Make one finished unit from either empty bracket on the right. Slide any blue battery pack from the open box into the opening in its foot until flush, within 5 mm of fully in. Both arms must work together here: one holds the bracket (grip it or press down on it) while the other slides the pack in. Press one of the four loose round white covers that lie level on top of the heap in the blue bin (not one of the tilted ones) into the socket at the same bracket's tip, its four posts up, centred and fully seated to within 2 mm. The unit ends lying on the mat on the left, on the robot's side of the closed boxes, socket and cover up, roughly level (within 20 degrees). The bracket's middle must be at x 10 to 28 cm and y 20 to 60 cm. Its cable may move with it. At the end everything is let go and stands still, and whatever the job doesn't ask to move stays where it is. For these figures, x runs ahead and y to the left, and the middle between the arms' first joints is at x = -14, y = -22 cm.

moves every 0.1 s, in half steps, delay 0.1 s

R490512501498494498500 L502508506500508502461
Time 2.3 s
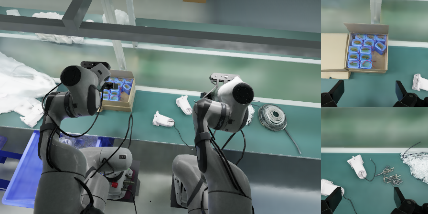C561 R566693369505587549599500489088e534649220 L428694384506587548600498492088e431648233

R480524504496488498500 L505514512498516504461
R454556508489472493500 L510534529497540510464
R431582514485458491500 L516550547495558514474
R407610519481444487500 L523570566494580521483
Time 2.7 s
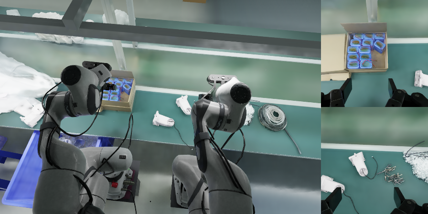C561 R562699368502589546600498498088e537647221 L429697386508588546598502479056e428645237

R394628525479436486500 L528586580492594525492
R386638527479430484500 L529592590490604527500
R384642529476428482500 L528590596488606529500
R386642529476426482500 L522586601488608531500
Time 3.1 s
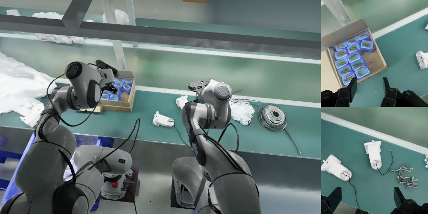C561 R545719370495594535595494531088e546640230 L433711394518592536576510436048e417635252

R388644531476426482500 L518586605491608533500
R390644533476426482500 L517586607491608533500
R390646533474426480500 L515588607491608535500
R389646537474426480500 L515588607491608535500
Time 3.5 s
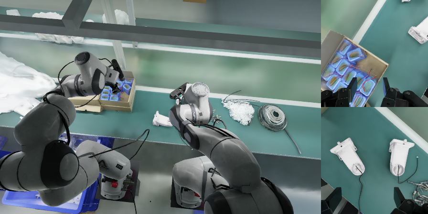C561 R527740372493598521577492564088e550628252 L437725405520596520529514405048e414626278

R387644543474426480500 L517588607493608533500
R393636547474430482500 L519588607491608533500
R399630546477436484500 L517590607491608533500
R421602544481450489500 L514584599490598531500
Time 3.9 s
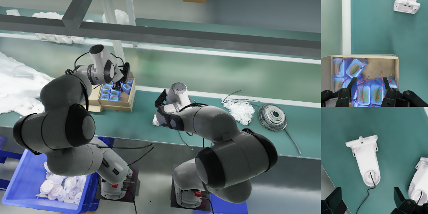C561 R512760373497600506550496587088e545622280 L440738417513599508474511404048e425623303

R439578541487464493500 L513578591490592531500
R463544533494478496500 L508558574492570525500
R476518528498488500500 L506538556493554517500
R486500521500492502500 L505516538495532508500
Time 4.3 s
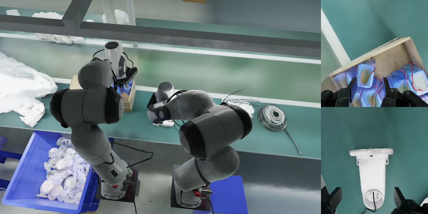C561 R506771376501600499537501593088e537623297 L441750428501600502439502421048e440626320

R489492517502494504500 L506500522496520502500
R491490513 L505492512498510500500
R491492511 L506488506498506498500
R493494509 L506488504
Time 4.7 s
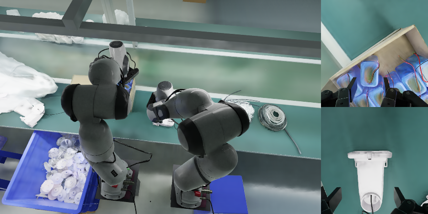C561 R505770377501600499535500594088e536623299 L441751430499600501434500425048e444628324

R494496506 L506490504
R496498502 L506492504
L504494502
hold
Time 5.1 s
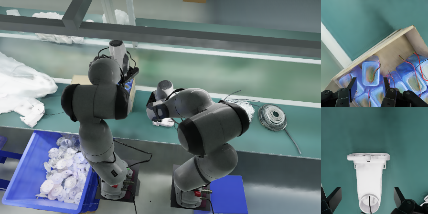C561 R504770378500600500534500594088e536623299 L442750430500600500432500426048e444628324

hold
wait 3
R502506498 L500506500
R502514498 L500510498
R502532498 L498522498500502500500
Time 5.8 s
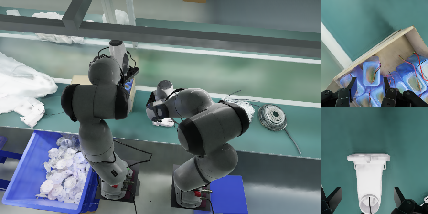C561 R504770378499600500534500594088e536623300 L442750430500600500432500426048e445628324

R502550496 L498532496
R504566494 L498540498
R504576494 L496544500
R502578494 L496542502
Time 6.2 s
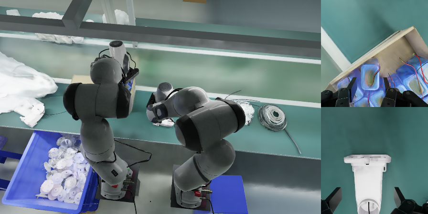C561 R504778378499600501535500594088e533625306 L442754430501600498432499427048e446629326

R502576496 L496538502
R500564496 L496532500
R498554498 L496528500
R496538500 L494524498
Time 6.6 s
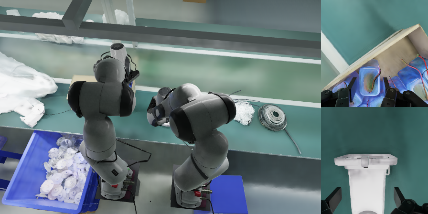C561 R505787378500600500535500594088e530628312 L442758430500600498432498427048e448630329

R494526502 L494524496
R494516502 L494520496
R492510505 L494518496
R494506502 L496512498
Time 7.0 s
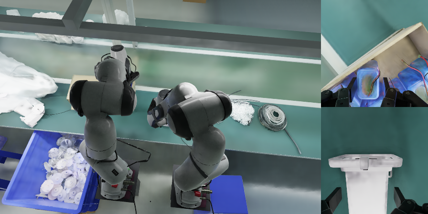C561 R505789378500600500535500594088e529629315 L442760429500600498432498427048e448631329

R494504502 L496510498
R494504502 L498506498
R494504502 L498506498
R496506502 L498506498
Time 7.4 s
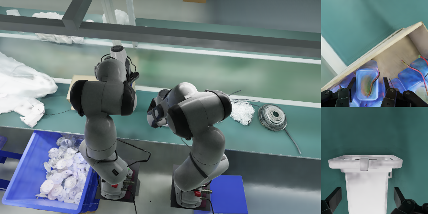C561 R505789378500600500535500594088e528630315 L441761429500600498432498427048e448631330

R498504502 L498506498
R500504502 L498506498
hold
hold
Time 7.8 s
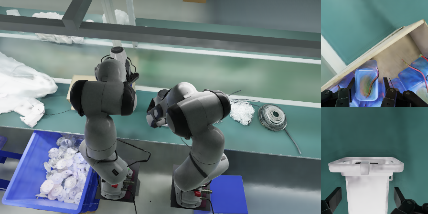C561 R504789378500600500534500594088e528630316 L441762430500600500432499427048e448631330

L502496498
L502496496
L502496496
L502496496
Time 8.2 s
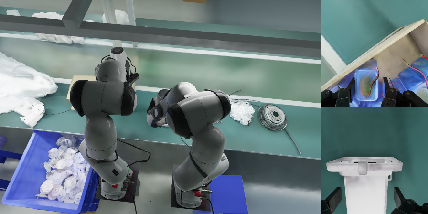C561 R504789378500600500535500594088e528630316 L441762430500600500432500427048e448631329

L502496498
hold
hold
hold
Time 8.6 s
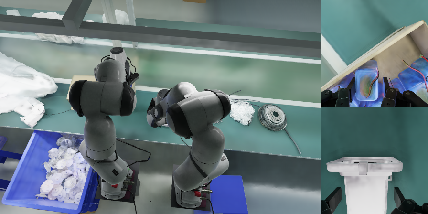C561 R504789378500600500535500594088e528630316 L441761429500600500432500427048e448630329

hold
hold
R502498498500500498460 L500500500498502500460
R502498500500500498460 L500500500498502500460
R502498498500500498460 L500500498498500500460
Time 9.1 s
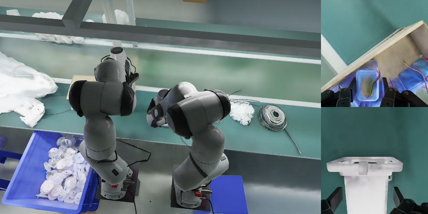C561 R504789378500600500535500594076e528630316 L441761429500600500431500427038e448630329

R502498500500500498460 L498502498498500500462
R502498498500500498460 L498502498498500500462
R502498498500500498460 L498502498498500500462
R502498498500500498460
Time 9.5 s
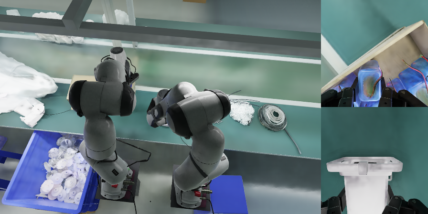C561 R504789378500600500534500594064e528630316 L441761429500600500431500427038e448630329

R502498498500502498460
hold
hold
hold
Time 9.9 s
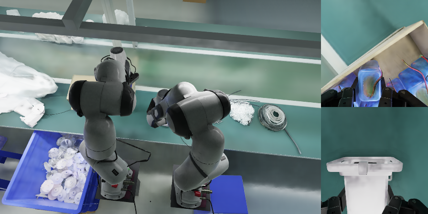C561 R504789378500600500535500594064e528630316 L441761429500600500431500427038e448630329

hold
R502490500 L500496500
R502482500 L500492502
R500458500 L500474502
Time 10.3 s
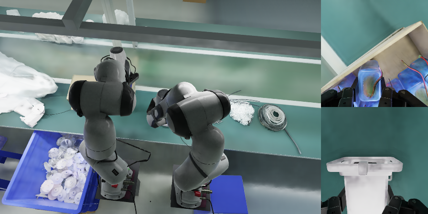C561 R505789378501600500535500594064e529629315 L441761429501600499431500427038e448630329

R498434500 L500456504
R496408500 L498428506
R494388500 L499402512
R493372509502492506490 L499378514506496502490
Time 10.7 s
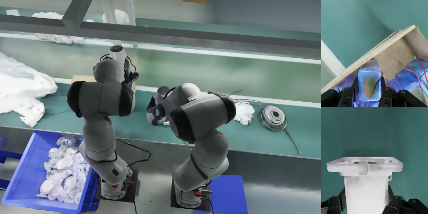C561 R505780378501600499536501593064e532626307 L441757428501600497430498429038e446629326

R491362515505488510490 L499368512508496501490
R487350533505478516490 L504374502502488500490
R482342548506470522490 L507384489494482496490
R476346556504466526490 L511408467479464492490
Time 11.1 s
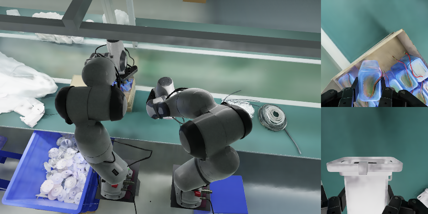C561 R504759382498600501529500596064e539622294 L441741427502600495432498427038e440626321

R473354560504464526490 L512430453467452491490
R474390548504468522490 L517452438453436486490
R475422538503474518490 L523468432444426482490
R476460522501482514490 L522478430438418483490
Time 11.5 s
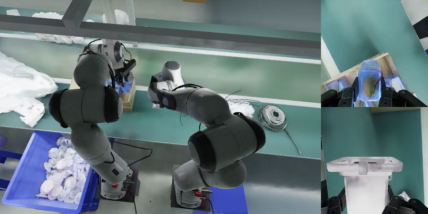C561 R503740390489599503516499599064e543621287 L444733414516595473452483414038e438625320

R479482512499488510490 L521486432434416483490
R478494506499492508490 L521488436433416485490
R480498506499492508490 L523488440433416485490
R481498508499492508490 L525488458431416485490
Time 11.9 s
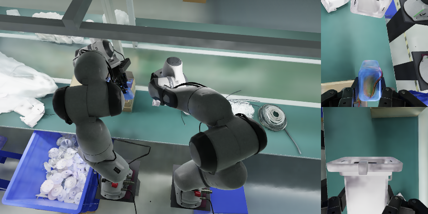C561 R503738390487599502514500599064e544621286 L448731398546575452488451413038e438628327

R481498508499494508490 L528486472430416483490
R485498507500494506490 L529490488428416484490
R489500507 L530492500426416484490
R493504507 L533494505424418482490
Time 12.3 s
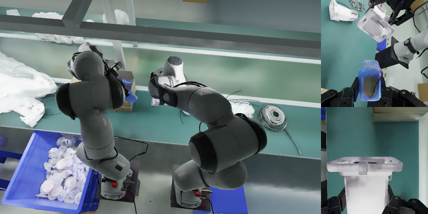C561 R501737391484599502511500599064e543621286 L452729395570553452510427433038e437631332

R496504504 L533494507424418482490
R496504502 L535494507424420482490
L535492505426420480490
L542492501436432483490
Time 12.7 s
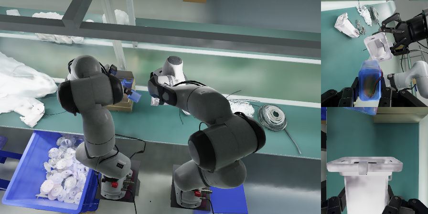C561 R500738391484599501510500599064e543621287 L457728396591529470519407469038e436633336

L548492498445442486490
L554492496461460491490
L558494495474474498490
L552496496484484501490
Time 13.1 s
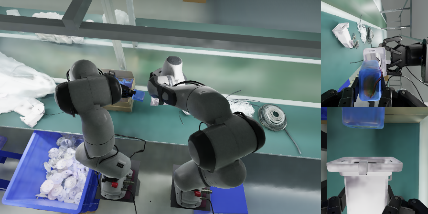C561 R500738391484599501510500599064e543621287 L463729395598516485515401493038e435632335

L544496498490490505490
L528496502492492505490
L516496505493492507490
L509498507493492507490
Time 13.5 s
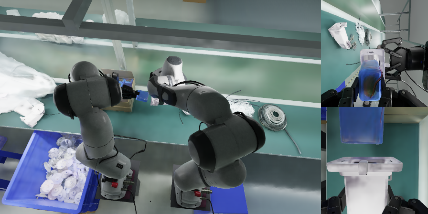C561 R500738392484599502510500599064e543621287 L468729394598515486515401495038e435631332

L507498507494492506490
L508498505494492506490
L508498505494492504490
L508496503494494504490
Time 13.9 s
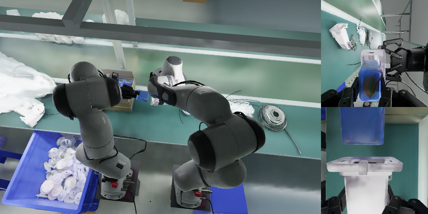C561 R500738392484599502510500599064e543621287 L468729395598517488516401496038e435630331

L506496502
hold
hold
hold
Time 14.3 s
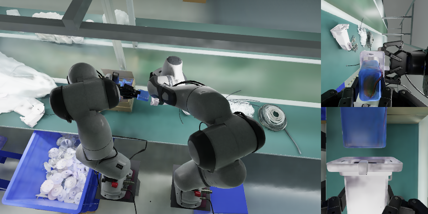C561 R500738392484599502510500599064e543621287 L469728395598518489517402498038e434629329

L498504502
L498504502
L498504502
L498504502
L498504502
L498504502
L498504502
L498504502
L500504502
L504504502500502498490
L510504501502502494490
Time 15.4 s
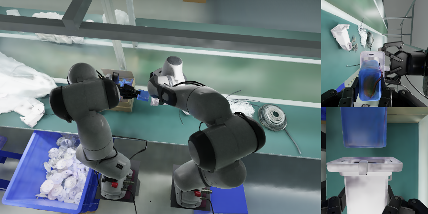C561 R500738391484599502511500599064e543621287 L469728395598518490518402499038e434629329

L516506501501502492490
L524504498501504490490
L528504496501504492490
L530504494501506492490
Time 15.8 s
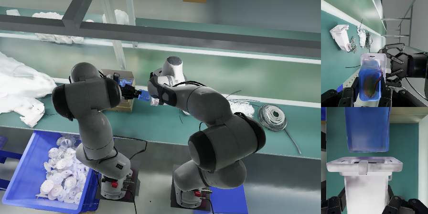C561 R500738391484599502511500599064e543621287 L472730395598515490515401500038e435630331

L530502494504504494490
L531500491504504496490
L533500491504502496490
L543500489
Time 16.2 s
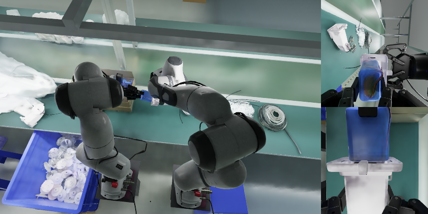C561 R501738391484599502512500599064e543621287 L475731396598514489515401500038e437631332

R494498500 L555502486
R490496501 L563504485
R484496499 L571504482
R478494500 L569502480504504496490
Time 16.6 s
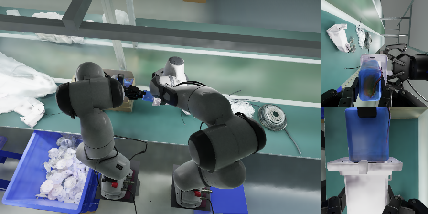C561 R504739392485599502513500599064e543621287 L478732396598515490515401500038e437631332

R470492498 L565500481504504496490
R464490499 L559496479504504496490
R458488499500494504490 L553494480504504496490
R456488500500494504490 L551492480504504496490
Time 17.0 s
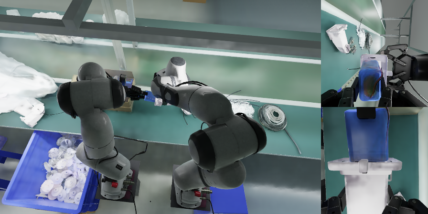C561 R506739392486599502514500599064e543621287 L480733396598515490515401500038e438631332

R456488500500494504490 L549492480504504496490
R456488500500494504490 L549492480504504496490
R456488500500494504490 L549490480504504496490
R456488500500494504490 L549490480504504496490
R456488498500494504490 L549490480504504496490
R456488500500494504490 L549490480504506496490
R456488500500494504490 L549490480504506496490
R456488498500494504490 L549490480504506496490
R456488500500494504490 L549490480504506496490
R456488498500494504490 L549490480504506496490
R456488498500494504490 L500500500500500500490
R456488500500494504490
R456488498500494504490
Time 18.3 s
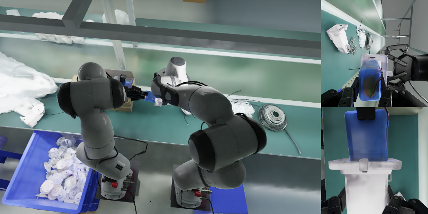C561 R505739392486599502513500599064e543621287 L479733396598515491515401500038e438631332

R459488495500494504490 L504500498
R461490493498496504490 L508500497
R463490493498496504490 L508500497
R463490493498496504490 L508500497
R463490493498496504490 L508500497
R463490493498496504490 L504498498
R463490493498496504490 L498496498
R463492493497494510490 L486490499502506500490
R463494493497494514490 L474484500502508500490
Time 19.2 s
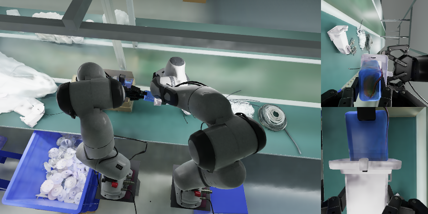C561 R504739392485599503513499599064e543621287 L478733396599515491515401501038e437631332

R466496497498492520490 L470480500504508500490
R476498500498492522490 L470476504504508500490
R486502499498492520490 L484482503504508500490
R492504499499492516490 L496488500502508500490
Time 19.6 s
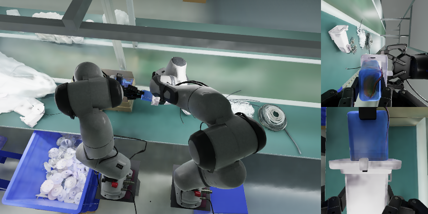C561 R500738392476597503512500599064e543621287 L474731397598515490515401499038e436631332

R498506498499492510490 L504492498502506500490
R498508496498494506490 L508496495
R498508496498494504490 L508496495
R498508496498494502490 L508496495
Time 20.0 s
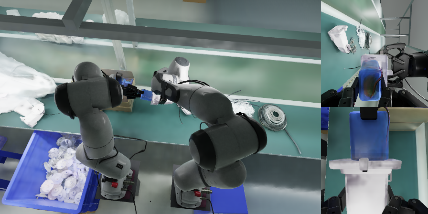C561 R500738393474596503511500599064e544621287 L474730397598515489515401499038e436631332

R498508496498494502490 L508496495
R498508496 L508496495
R498508494 L508496495
R498508494 L508496497
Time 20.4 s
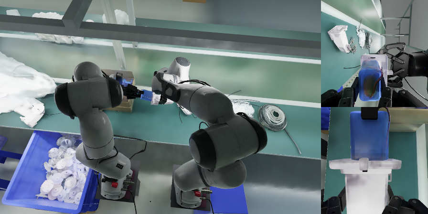C561 R500738393473596502509500600064e544621288 L474731397598515489515401499038e436631332

R498506496 L506496498
R496504496 L504494500
R496502498 L504494500
R496500498 L500494502
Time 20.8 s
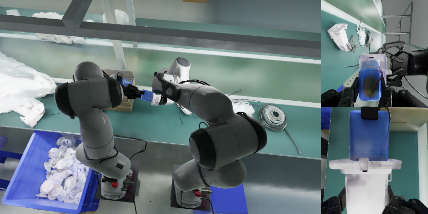C561 R500739392473596501509501600064e544621288 L475731396598516487516401498038e436631332

R496498498 L500494502
L496494504
L496494504
L496494504
L496494504
L498494504
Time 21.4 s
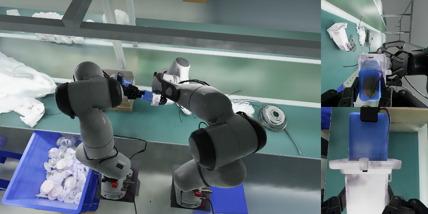C561 R500739392472596502508501600064e544621288 L475731396598516487515401498038e436631332

L498496504
L498496502
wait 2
R502502496 L502498500
R502502496 L504498500
R502502496 L510500497500496500490
R502502496 L516500495500494502490
R502502496 L524500494500494502490
L531502491500492504490
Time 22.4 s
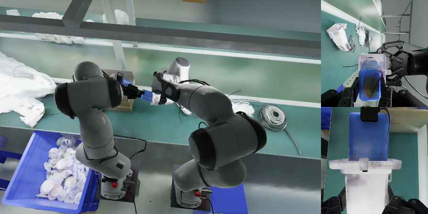C561 R499739393472596502508501600064e544621288 L475730396598516487516401498038e436630331

L541504491500492502490
L551506490498492502490
L559510491498494500490
L562514493496494502490
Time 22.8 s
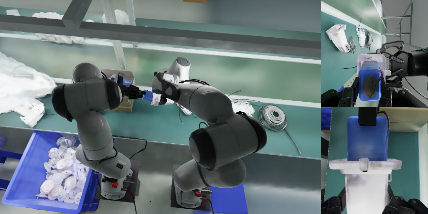C561 R500739392472596501508502600064e544621288 L479730395598516489516401497038e436629329

L550512494496494502490
L536510497496494502490
L522506498496494502490
L518506501496494502490
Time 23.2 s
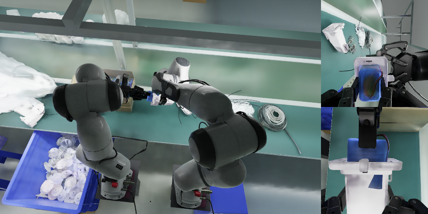C561 R500739392472596500509502600064e544621288 L484731394598516489516401497038e437629328

L514504501496494502490
L514504501496494502490
L514504501498494502490
L514504501498494500490
L510504499
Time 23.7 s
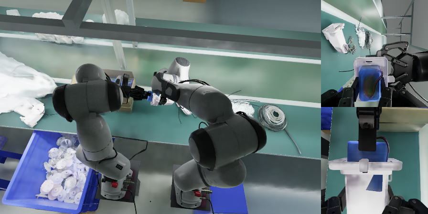C561 R499739392472596501509502600064e544621288 L485731394598517489516401497038e437628328

L506504500
L504504500
hold
hold
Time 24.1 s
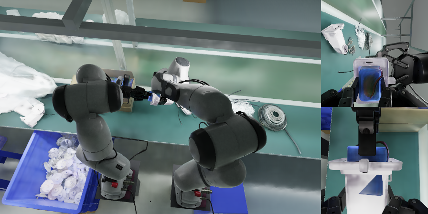C561 R499739392472596501508501600064e544621288 L486732394598516491516401498038e437628327

hold
L498502500498500502514
L498502500498500502510
L496502500500500502510
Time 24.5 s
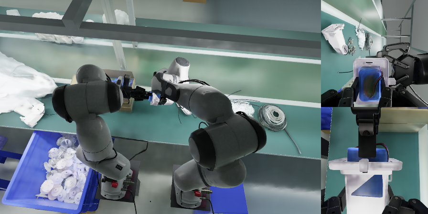C561 R499739392472596501508502600064e544621288 L486731395598516492516401499043e437628327

R504500502 L496504496
R507496507 L494508494
R509496507 L495508492
R509496507 L495508492
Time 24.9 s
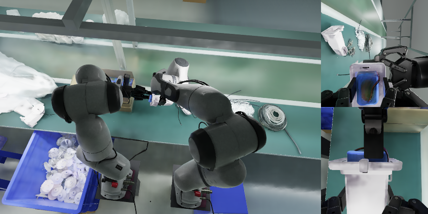C561 R499739391473596500508502600064e544621288 L486731395598516492516401498048e437628326

R509496507 L495508492
R509496507 L495508492
R509496507 L495508492
R507496507 L497508492
R505496508 L490504495500502502500
R504496506 L482500497500502504500
R502496506 L472504500500502506500
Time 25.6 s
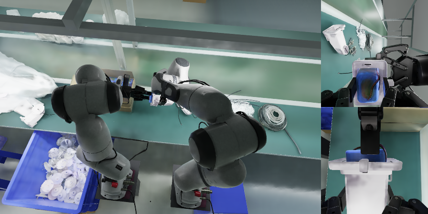C561 R500739391473596500508502600064e544621288 L485732394598518491518402498048e436628326

R500496504 L466508503501500508500
R496496504 L472522504501500508500
R496496504 L478534506
R496496502 L496534504
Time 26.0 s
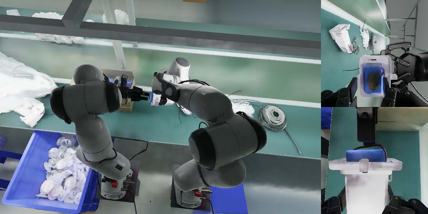C561 R500739392473596501509502600064e544621288 L481734394597521492521402499048e436628326

R496496502 L512536503
R496498500 L524532502
L535528505
L537522507
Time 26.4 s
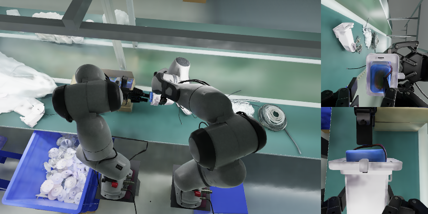C561 R500739392473596501509501600064e544621288 L482737393597522490522402500048e437628328

L535518507
L529516508
L523516506
L517514507
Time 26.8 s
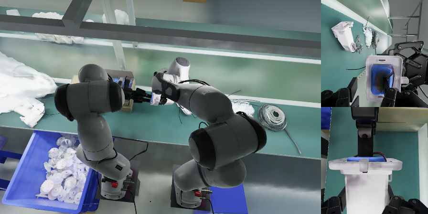C561 R500739392473596501508501600064e544621288 L486737393597522489522403500048e438629328

L513514507
L511512507
L511512507
L511512507
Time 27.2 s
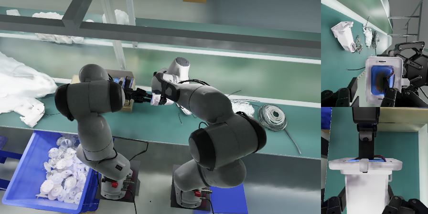C561 R500739392473596501508501600064e544621288 L486738394597522490522403499048e438629328

L510512503
L506510502
L502506500
L502504500
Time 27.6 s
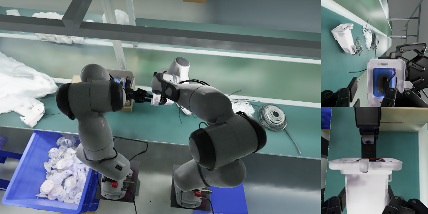C561 R500739392473596501508501600064e544621288 L487739394597522491522402498048e439629329

hold
hold
hold
hold
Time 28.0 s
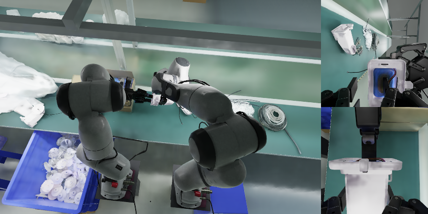C561 R500739392473596501508501600064e544621288 L487739394597522491522402498048e439629329

L488494501500500500540
L476488502500500500540
L436474503498498504537
L400462502497496510528
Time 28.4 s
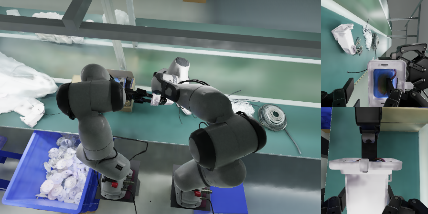C561 R499739392473596501508501600064e544621288 L486739394597522492522402498068e437629328

L355450496492488527519
L329438490485480541511
R490504497 L316432479481470558500
R477510494 L317430465479462568500
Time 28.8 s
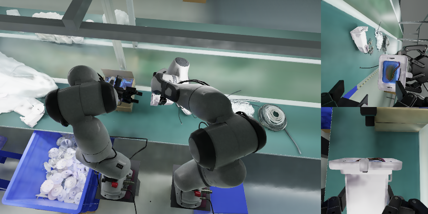C561 R499739392473596501508501600064e543621288 L464738395591541495541409505088e430626317

R440526479500504502490 L324432452478456574500
R409542467 L329434445480452574500
R378562452500506498490 L333442445480452576500
R359576443500506496490 L331452447480452578500
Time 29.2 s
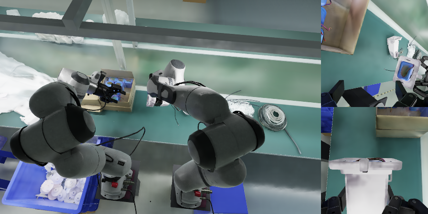C561 R488741388472596502509500600064e541621289 L436732390567574504571434525088e422622289

R351584440498506496490 L329462447478452582500
R349586440498506498490 L323470450477452584500
R350584450498506496490 L323480446476450578500
R348580460498506496490 L323488442478450572500
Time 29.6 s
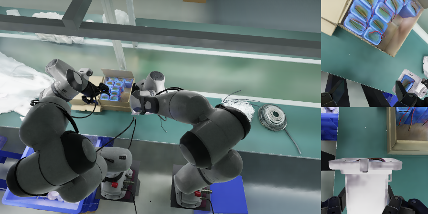C561 R465752378473596503510500599064e533623294 L411727384529595506584471547088e426624272

R340572479498506494490 L330508427478448556500
R331566493497504492490 L339524415481446540500
R324562508497502488490 L349546398486442521500
R319562517499502486490 L357562387489440509500
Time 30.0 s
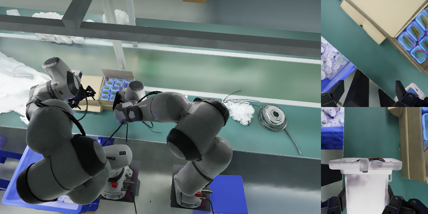C561 R441759372475597502512501599064e522627302 L388729374506600500574496567088e432624270

R315564521499502486490 L360572381492440501500
R317568521497502484490 L362576379492440495500
R319570521495502482490 L364578378492440495500
R323572524497500482490 L364578378492440495500
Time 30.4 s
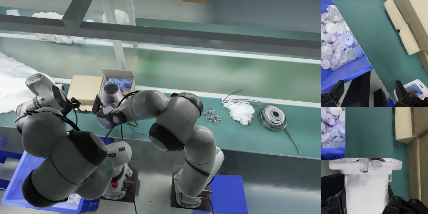C561 R413764371479598502512501599064e507636311 L369740358508600500553496585088e432623273

R338576527498500480490 L364578378490442495500
R350580528498500480490 L366578378487442493500
R374588528500502480490 L372586384487446493500
R392592529500502480490 L377592391489448493500
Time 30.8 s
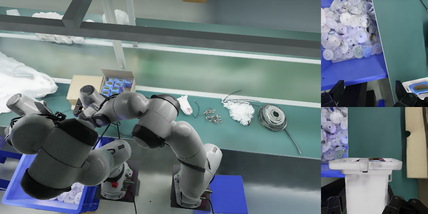C561 R389771370484599500512502599064e491651316 L352752342512599501527496596088e426622282

R418592529502502480490 L396614404489456493500
R436588529503500482490 L410634409490462495500
R460578527503500484490 L425652414490468495500
R478568528503500486490 L435664415488472495500
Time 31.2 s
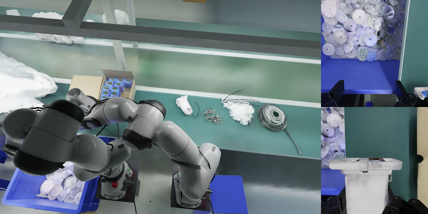C561 R377780371489599498512503599064e481665319 L342769331515599505506494600088e414624299

R494558527503502488490 L439670413488476497500
R504550524505502490490 L439674415488478497500
R510542521505502490490 L444664424490480497500
R511536517505500490490 L446652432494480494500
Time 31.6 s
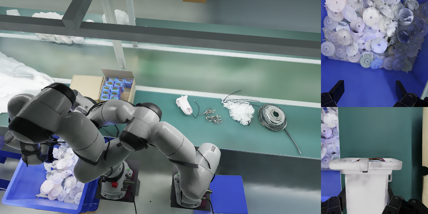C561 R375785372490599498513503599064e478672320 L337796319516599503492499600088e396636321

R513530515505500490490 L452614450496484496500
R515528513503500490490 L455582463498488498500
R517526513503500490490 L460544479500494500500
R517526513503500490490 L467516491
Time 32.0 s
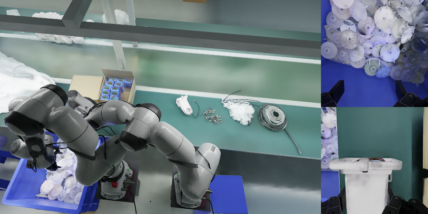C561 R374785372490599498512503599064e478673320 L334810314518598501486501599088e385646327

R517528513503500490490 L472500496
R515526511503500492490 L478492496
R509518507 L480490496
R502508504 L483492493
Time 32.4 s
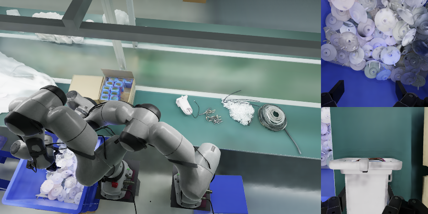C561 R377789374494600500512501599064e477674321 L333811314518598501486501599088e383648328

L485492493
R498496500 L492494495
L498494498
L502496500
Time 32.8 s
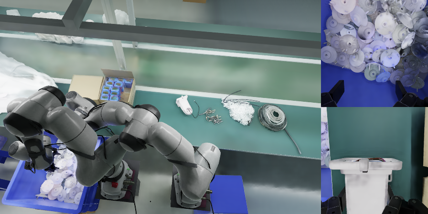C561 R376789374494600500512501599064e477676321 L330810313517599502486500599088e383648327

L504496502
L504496502
L502496502
L502498502
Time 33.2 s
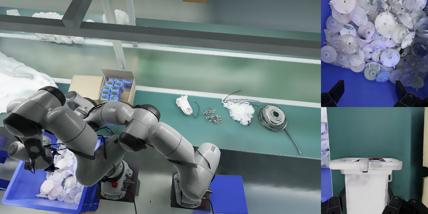C561 R376789374494600500512501599064e477676321 L331810313517598502485500599088e383648327

hold
hold
hold
R504500500500500500518
R504500500500500500518
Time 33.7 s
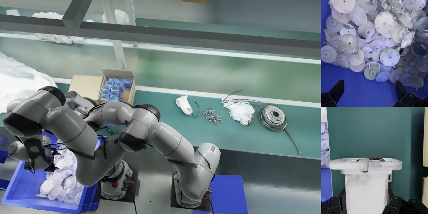C561 R376789374494600500512501599064e477676321 L331810313518598502486500599088e383648327

R502500500500500500518
R502500500500500500513
hold
hold
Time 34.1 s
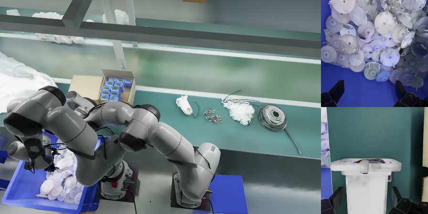C561 R376788374494600500512501599082e477675321 L331810313517598502486500599088e383648327

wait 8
R504490498
R504480498
R506452498
R510428497
R536408497
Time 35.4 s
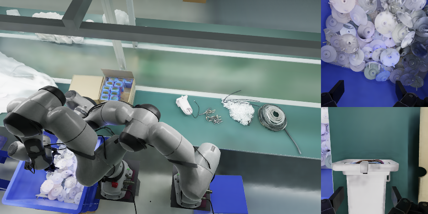C561 R376784375493600501512500599082e478672320 L331810313518598502486500599088e383648327

R560396497
R600400498
R634406497
R662418497496502496500
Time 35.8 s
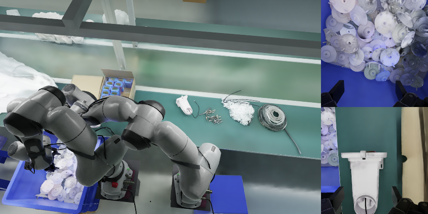C561 R384770377494600501514500599082e485660319 L331810313518598502486500599088e383648327

R676428496498504498500
R680436496498508500500
R682442493498512500500
R682446495498514500500 L503516510502494498500
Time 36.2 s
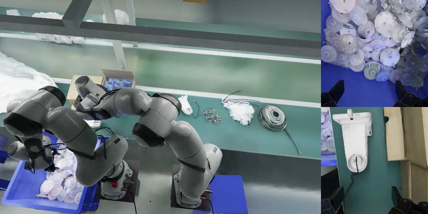C561 R409760380497600501521500598082e499644315 L331810313518598502486500599088e383648327

R678446498498516502500 L507534517502488496500
R673446500498518504500 L517574537503476492500
R669446501498518504500 L522612550503466486500
R665444503498518504500 L523652562503456482500
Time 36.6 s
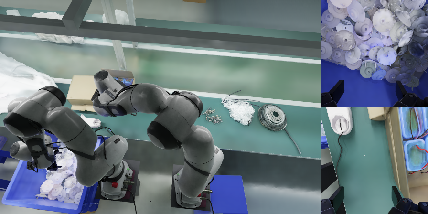C561 R436753382501600501532499595082e513632309 L334814318520598507477498597088e380652329

R661444503498518504500 L522678570504450480500
R647446502498516504500 L518682569504450480500
R635450501498514504500 L515678567505452482500
R600460496498510504500 L506646552503462486500
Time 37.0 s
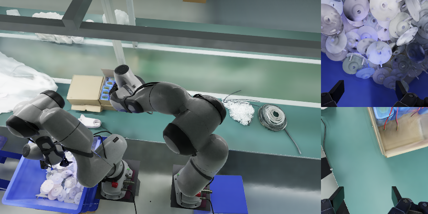C561 R461746385501600501543499590082e526626302 L340835328526596514455499589088e372666332

R570468494498506504500 L499614540503470488500
R534478493 L492576527504480494500
R510486495 L489546517504488496500
R498490498498494502500 L489528511504492498500
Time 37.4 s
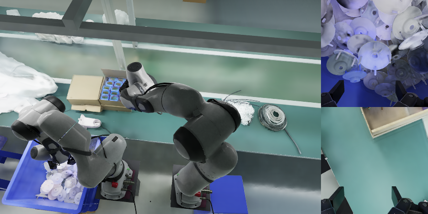C561 R470743384501600501547499588082e532623297 L341847332528594518446500584088e367677333

R494492500498494502500 L493520509502494498500
R492492503498494502500 L495520508502494498500
R492490503498494502500 L499520508502494498500
R492490503 L500520504
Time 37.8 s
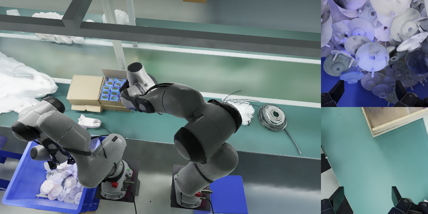C561 R470743384501600500546499589082e532623297 L340847333528594519444500583088e366679333

R492492503 L500516500
R492492503 L500512498
R492494503 L498504500
R494498502
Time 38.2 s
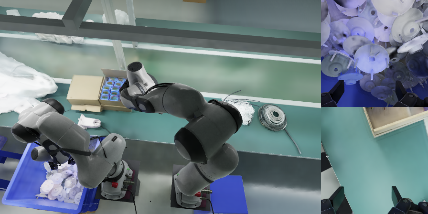C561 R470742384500600500544500590082e532623296 L340850333528594520443500582088e365680332

R496500502 L500496502
L500496502
R498504502 L502496500
R498504502 L502496500
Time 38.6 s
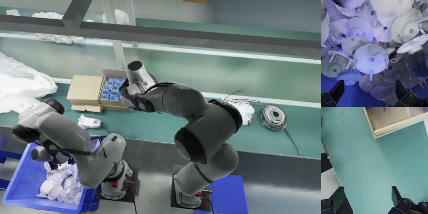C561 R470742384500600500544500590082e532623297 L340850333528594520443500582088e365681332

R498504502 L502496500
R498504502 L502496500
R498504502 L502496500
R498504502 L502496500
L502496500
L502496500
L502496500
L502496498
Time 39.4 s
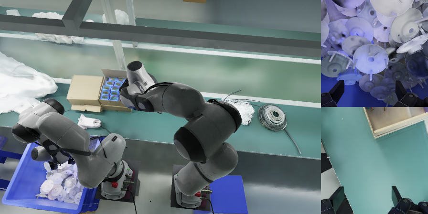C561 R469742385500600499544500590082e532623297 L340850333528594520443500582088e365681332

L502496498
L502496496
L502496496
L502498496
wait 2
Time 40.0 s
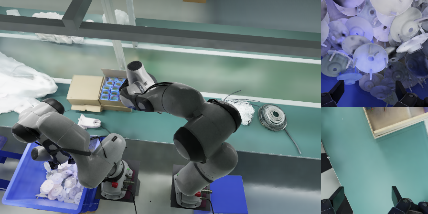C561 R469742385500600499544500590082e532623297 L340849333528594520443500582088e365681332

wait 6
L500506500
L500512500
L500526500500498500500
L502540500500496500500
L502554500
L498564502
L492568505
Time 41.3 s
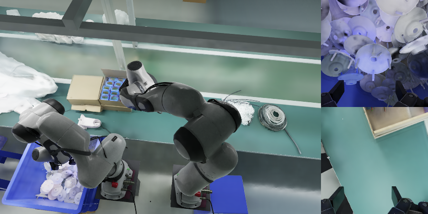C561 R469742385500600499544500590082e532623297 L342852332529594519442501581088e365683332

L489570507
L489568507
L487568507
L489558507
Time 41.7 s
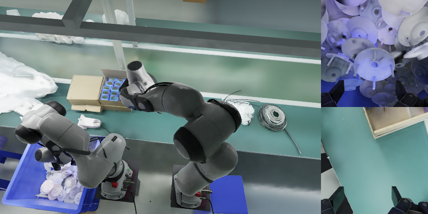C561 R469742385500600499544500590082e532623297 L342858332529594518442502581088e364688333

L487550507
L489540507
L489532507
L489526507
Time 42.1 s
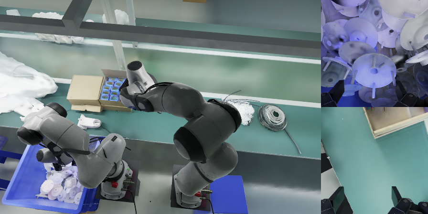C561 R469742385500600499544500590082e532623297 L342861332529594518442502581088e363692333

L491524507
L491522507
L492520505
L496516502
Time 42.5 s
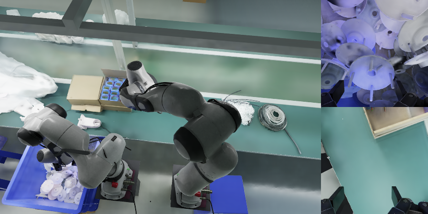C561 R469742385500600499544500590082e532623297 L341863333528594520441501581088e362693332

L498510500
hold
hold
L500496502
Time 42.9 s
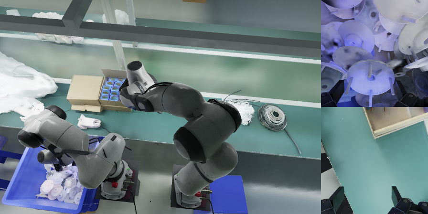C561 R469742385500600500544500590082e532623297 L340865333528594520442500581088e362695331

L500496502
L502496500
L502496500
L502496500
L502496500
L502496500
L502496500
L502496500498500498460
L502496500498500498460
L502496500498498498460
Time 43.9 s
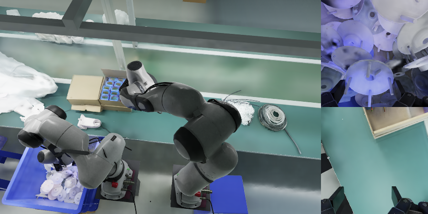C561 R469742385500600500545500590082e532623297 L340865333528594520442500581075e362695331

L502496498498498498460
L502496496498498498460
L502496496498498498460
L502496496500498498460
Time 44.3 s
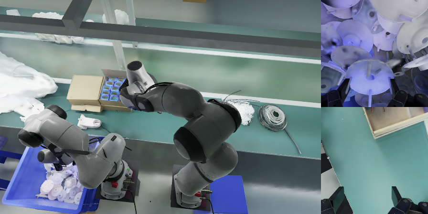C561 R469742385500600500545500589082e532623297 L340865333528594520442500581071e362695332

L502496498
L504496500
L504496500
L504496502
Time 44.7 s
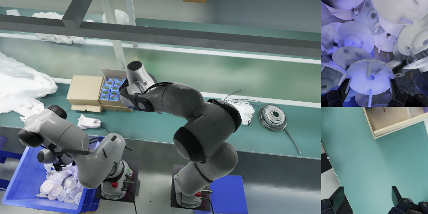C561 R469742385500600500545500589082e532623297 L340865333528594520441500581071e362695332

L504488502
L502480502
L500456500
L500436500500502500490
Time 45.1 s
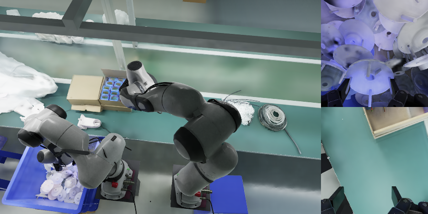C561 R469742385500600500545500589082e532623297 L340863333528594520441500581071e362692332

L502400500500508500490
L506374500498512500490
L508344501498520500490
L512326501500524500490
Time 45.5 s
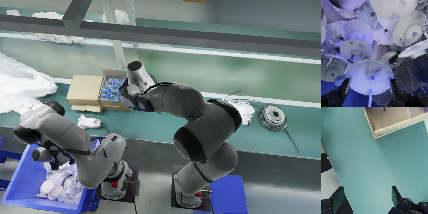C561 R469742385500600500545500589082e532623297 L339849333528594518445500583071e366680332

L516312503500528500490
L518308501500530500490
L518306501500532500490
L518308501502532500490
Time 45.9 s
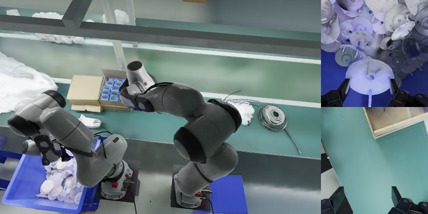C561 R469742385500600500545500589082e532623297 L340823333531594513458501591071e377659332

L521312506502532500490
L525316510502534502490
L540324523502538502490
L553332536502540504490
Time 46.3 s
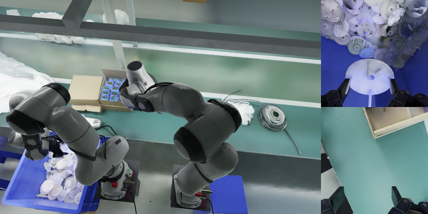C561 R469742385500600500545500589082e532623297 L343796334535593507475502597071e393640325

L571342555502544504490
L582350566504548504490
L590364573504546506490
L592378577504542506490
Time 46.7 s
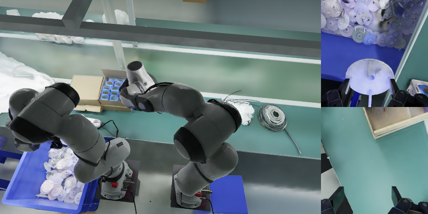C561 R469742385500600500545500589082e532623297 L356775342537593498498503600071e408628313

L601408584504532506490
L606434592504524506490
L612464601505514508490
L617486605503508508490
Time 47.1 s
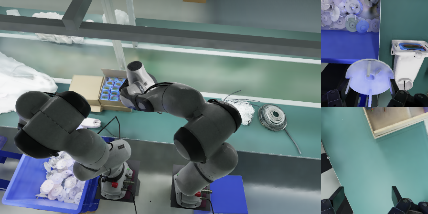C561 R469742385500600500545500589082e532623297 L374764355537593494513501599071e419623303

L604504602503504508490
L590518599507500507490
L557528580506498506490
L531536564506496506490
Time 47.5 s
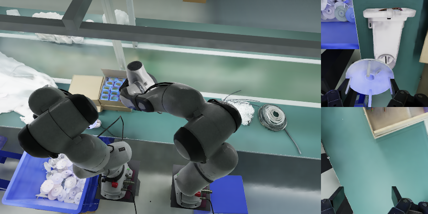C561 R469742385500600500545500589082e532623297 L393765367536593492516503599071e423622303

L502536546506496506490
L487534535506496506490
L478524530504498506490
L478514530506500506490
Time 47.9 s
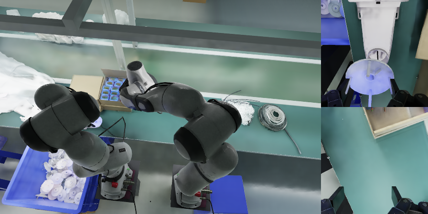C561 R469742385500600500545500589082e532623297 L396769368536593492514503599071e423622306

L478508532506500506490
L479504534508500505490
L479504534508500505490
L479504534508500505490
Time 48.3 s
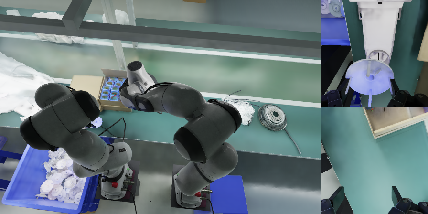C561 R469742385500600500545500589082e532623297 L395770369536593493513503599071e423623307

L482504528506502504490
L485502519
L489502513
L493502507
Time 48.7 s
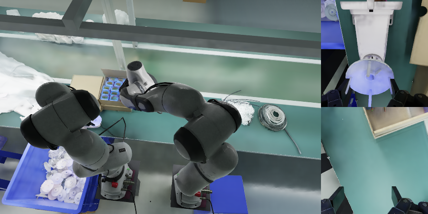C561 R469742384500600500545500590082e532623297 L393770372534594495514500599071e422623308

L496500502
hold
hold
L502498496
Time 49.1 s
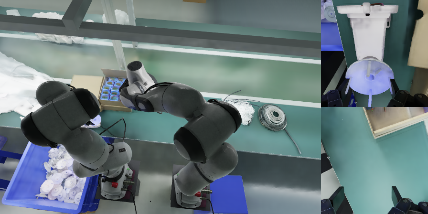C561 R469742384500600500545500590082e532623297 L393770372534594495514500599071e422623309

L502498496
L502498496
L502498498
L502498498
L504498498
L504498498
L504500498
L506502498
L506508496500500502490
L508514495
L506524496
L504530498
L500534498
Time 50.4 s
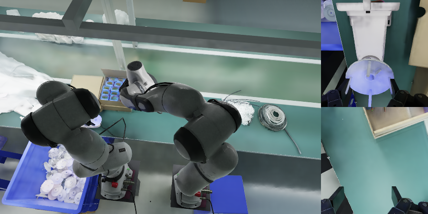C561 R469742384500600500545500590082e532623297 L394772372534594495514500599071e422623310

L496538498
L494532500
L494528500
L496520500
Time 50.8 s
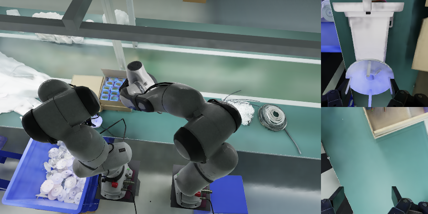C561 R469742384500600500545500590082e532623297 L394775372534594496514500599071e421624313

L498514502
L496512502
L496512502
L496512502
L496512502
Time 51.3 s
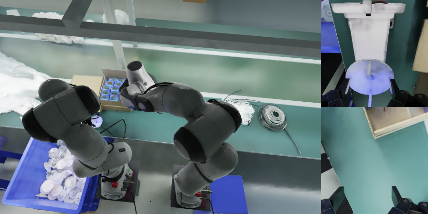C561 R469742384500600500545500590082e532623297 L394776372534594496514500599071e421624313

L496510500
L494508500
L494506500
L496502500
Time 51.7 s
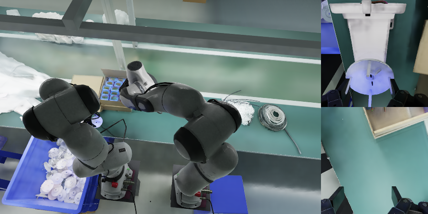C561 R469742384500600500545500590082e532623297 L394777372534594495514500599071e421625314

L496502500
L496502500
L496502500
L496502500
L496502500
L496502500
L496502500
L496502500
L496500500
L496498500
L496496500
L496488500
L498482500
L498480500
L498476500
L498478500
L500478500
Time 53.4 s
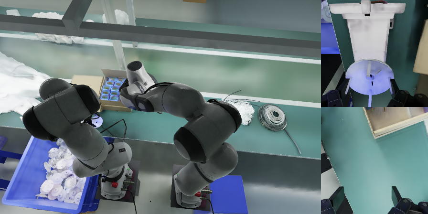C561 R469742384500600500545500590082e532623297 L394777372534594495514500599071e421625314

L500480498
L500480498
L500480498
L500480498
L502480498
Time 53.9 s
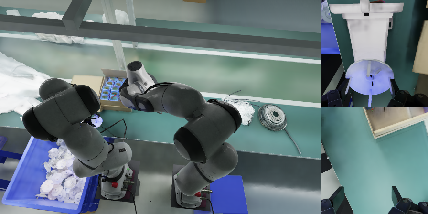C561 R469742384500600500545500590082e532623297 L393776372533594495515500599071e421624314

L502482498
L504484498
L506488498
L508492497
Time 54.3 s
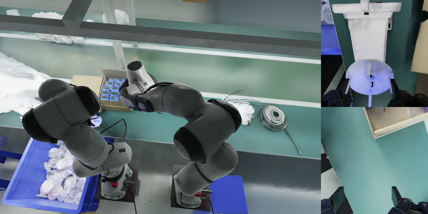C561 R469742384500600500545500590082e532623297 L393775372532595496514500599071e421624312

L510496497
L508500497
L504502498
L504502498
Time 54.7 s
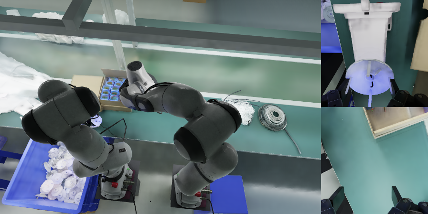C561 R469742384500600500545500590082e532623297 L393774372533594495514500599071e421624312

hold
hold
hold
hold
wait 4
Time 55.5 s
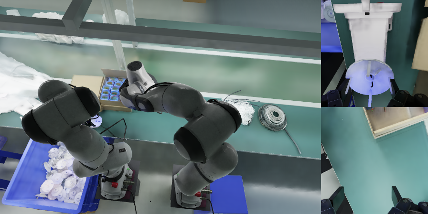C561 R469742384500600500545500590082e532623297 L394774372534594495514500599071e422624311

hold
hold
hold
L498504502
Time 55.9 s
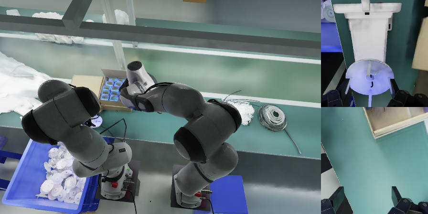C561 R469742384500600500545500590082e532623297 L394774372534594495514500599071e422624311

L498508502
L498512502
L498516502
L498516502
L496516502
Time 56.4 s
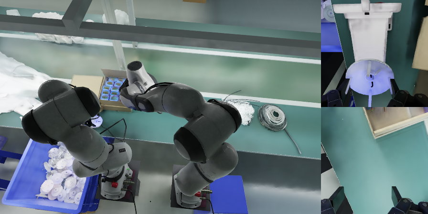C561 R469742384500600500545500590082e532623297 L394774371533594495514500599071e422624311

L496514504
L496514504
L496514504
L496514504
L494512504
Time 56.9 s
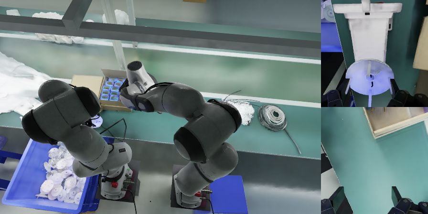C561 R469742384500600500545500590082e532623297 L394775371533594495514501599071e422624312

L494510504
L492508505
L490504505
L490502505
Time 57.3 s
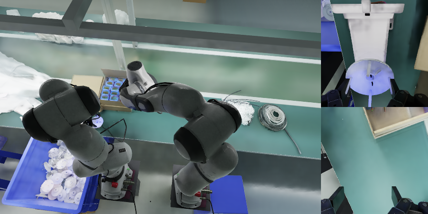C561 R469742384500600500545500590082e532623297 L395776371534594495513501599071e421624313

L490500505
L490498505
L492498503
L494498502
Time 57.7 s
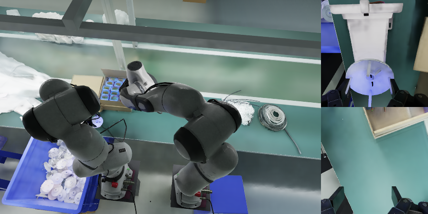C561 R469742384500600500545500590082e532623297 L394776372533594495514500599071e421624313

L496500500
hold
hold
hold
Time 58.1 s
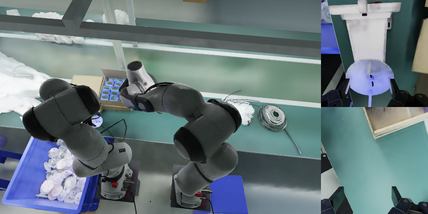C561 R469742384500600500545500590082e532623297 L394776372533594495514500599071e421624314

hold
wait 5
L502498498502502498517
L502498498502502498517
L502498498500500498517
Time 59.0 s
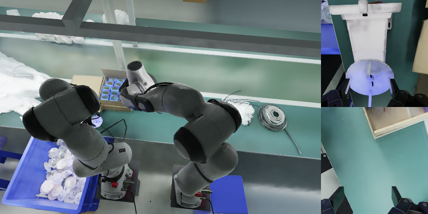C561 R469742385500600500545500590082e532623297 L393776372533594496514500599077e421624314

L504498498500500498511
L510500497
L512500497
L510500499
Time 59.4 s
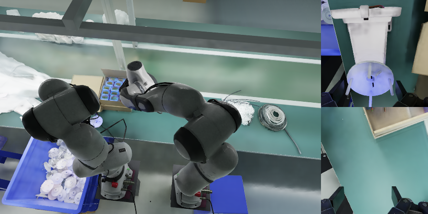C561 R469742385500600500545500590082e532623297 L393776372533594496514499599088e421624314

L508500499
L508500501
L506500502
L506500502
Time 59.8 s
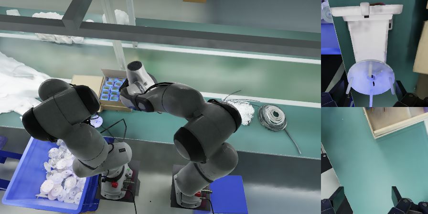C561 R469742385500600500545500590082e532623297 L393776372534594496514500599088e421624314

L504500502
L502494500
L502486500
L498464500
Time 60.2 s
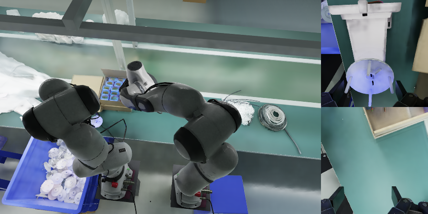C561 R469742385500600500545500590082e532623297 L394776372534594495515500599088e421624313

L496442500
L480418502
L464400501
L446396498498496504500
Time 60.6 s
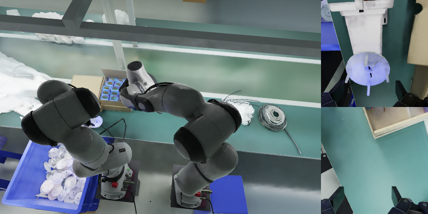C561 R469742385500600500545500590082e532623297 L394768374535593496516498599088e422623308

L434400497498494504500
L439422493496494504500
L449444492496496504500
L465468489494496504500
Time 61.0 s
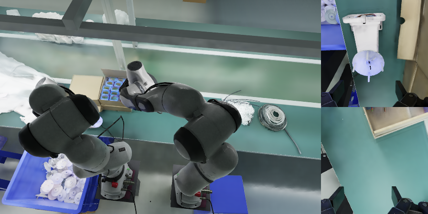C561 R469742385500600500545500590082e532623297 L387755375536593498515496599088e424622301

L477484488494498504500
L483494487492498505500
L485496487492496505500
L483496489494496506500
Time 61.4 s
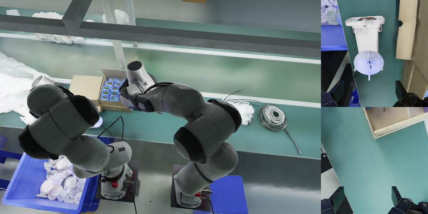C561 R469742385500600500545500590082e532623297 L386754375536593498516497599088e424622300

L483496489494496506500
L485494491496498504500
L490494495
L494496496
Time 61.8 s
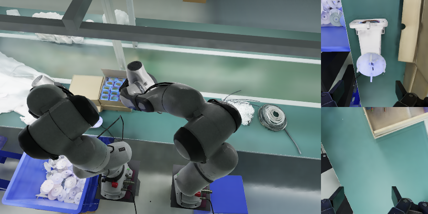C561 R469742385500600500545500590082e532623297 L384754374534594496515499599088e424622300

L498498498
L502498498
hold
hold
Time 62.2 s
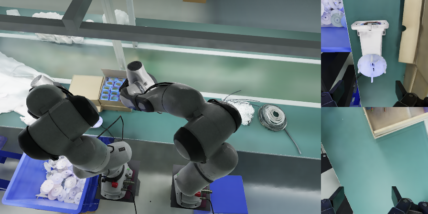C561 R469742385500600500545500590082e532623297 L384754373534594496514499599088e424622300

hold
hold
hold
hold
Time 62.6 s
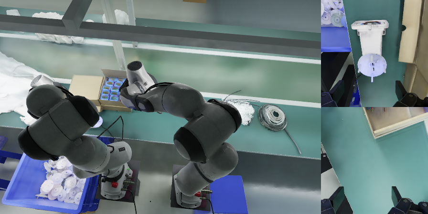C561 R469742385500600500545500590082e532623297 L384753373534594496514499599088e424622300

hold
hold
hold
hold
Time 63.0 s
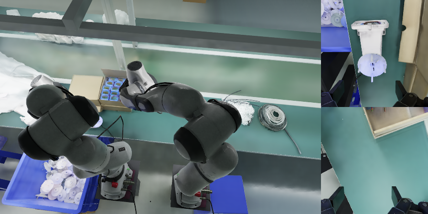C561 R469742385500600500545500590082e532623297 L384753373534594496514499599088e424622300

hold
hold
hold
hold
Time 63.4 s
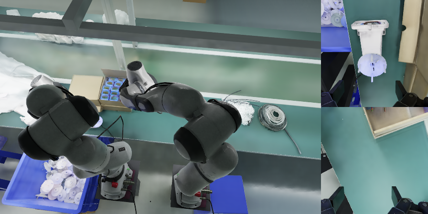C561 R469742385500600500545500590082e532623297 L384753373534594496514499599088e424622300

done
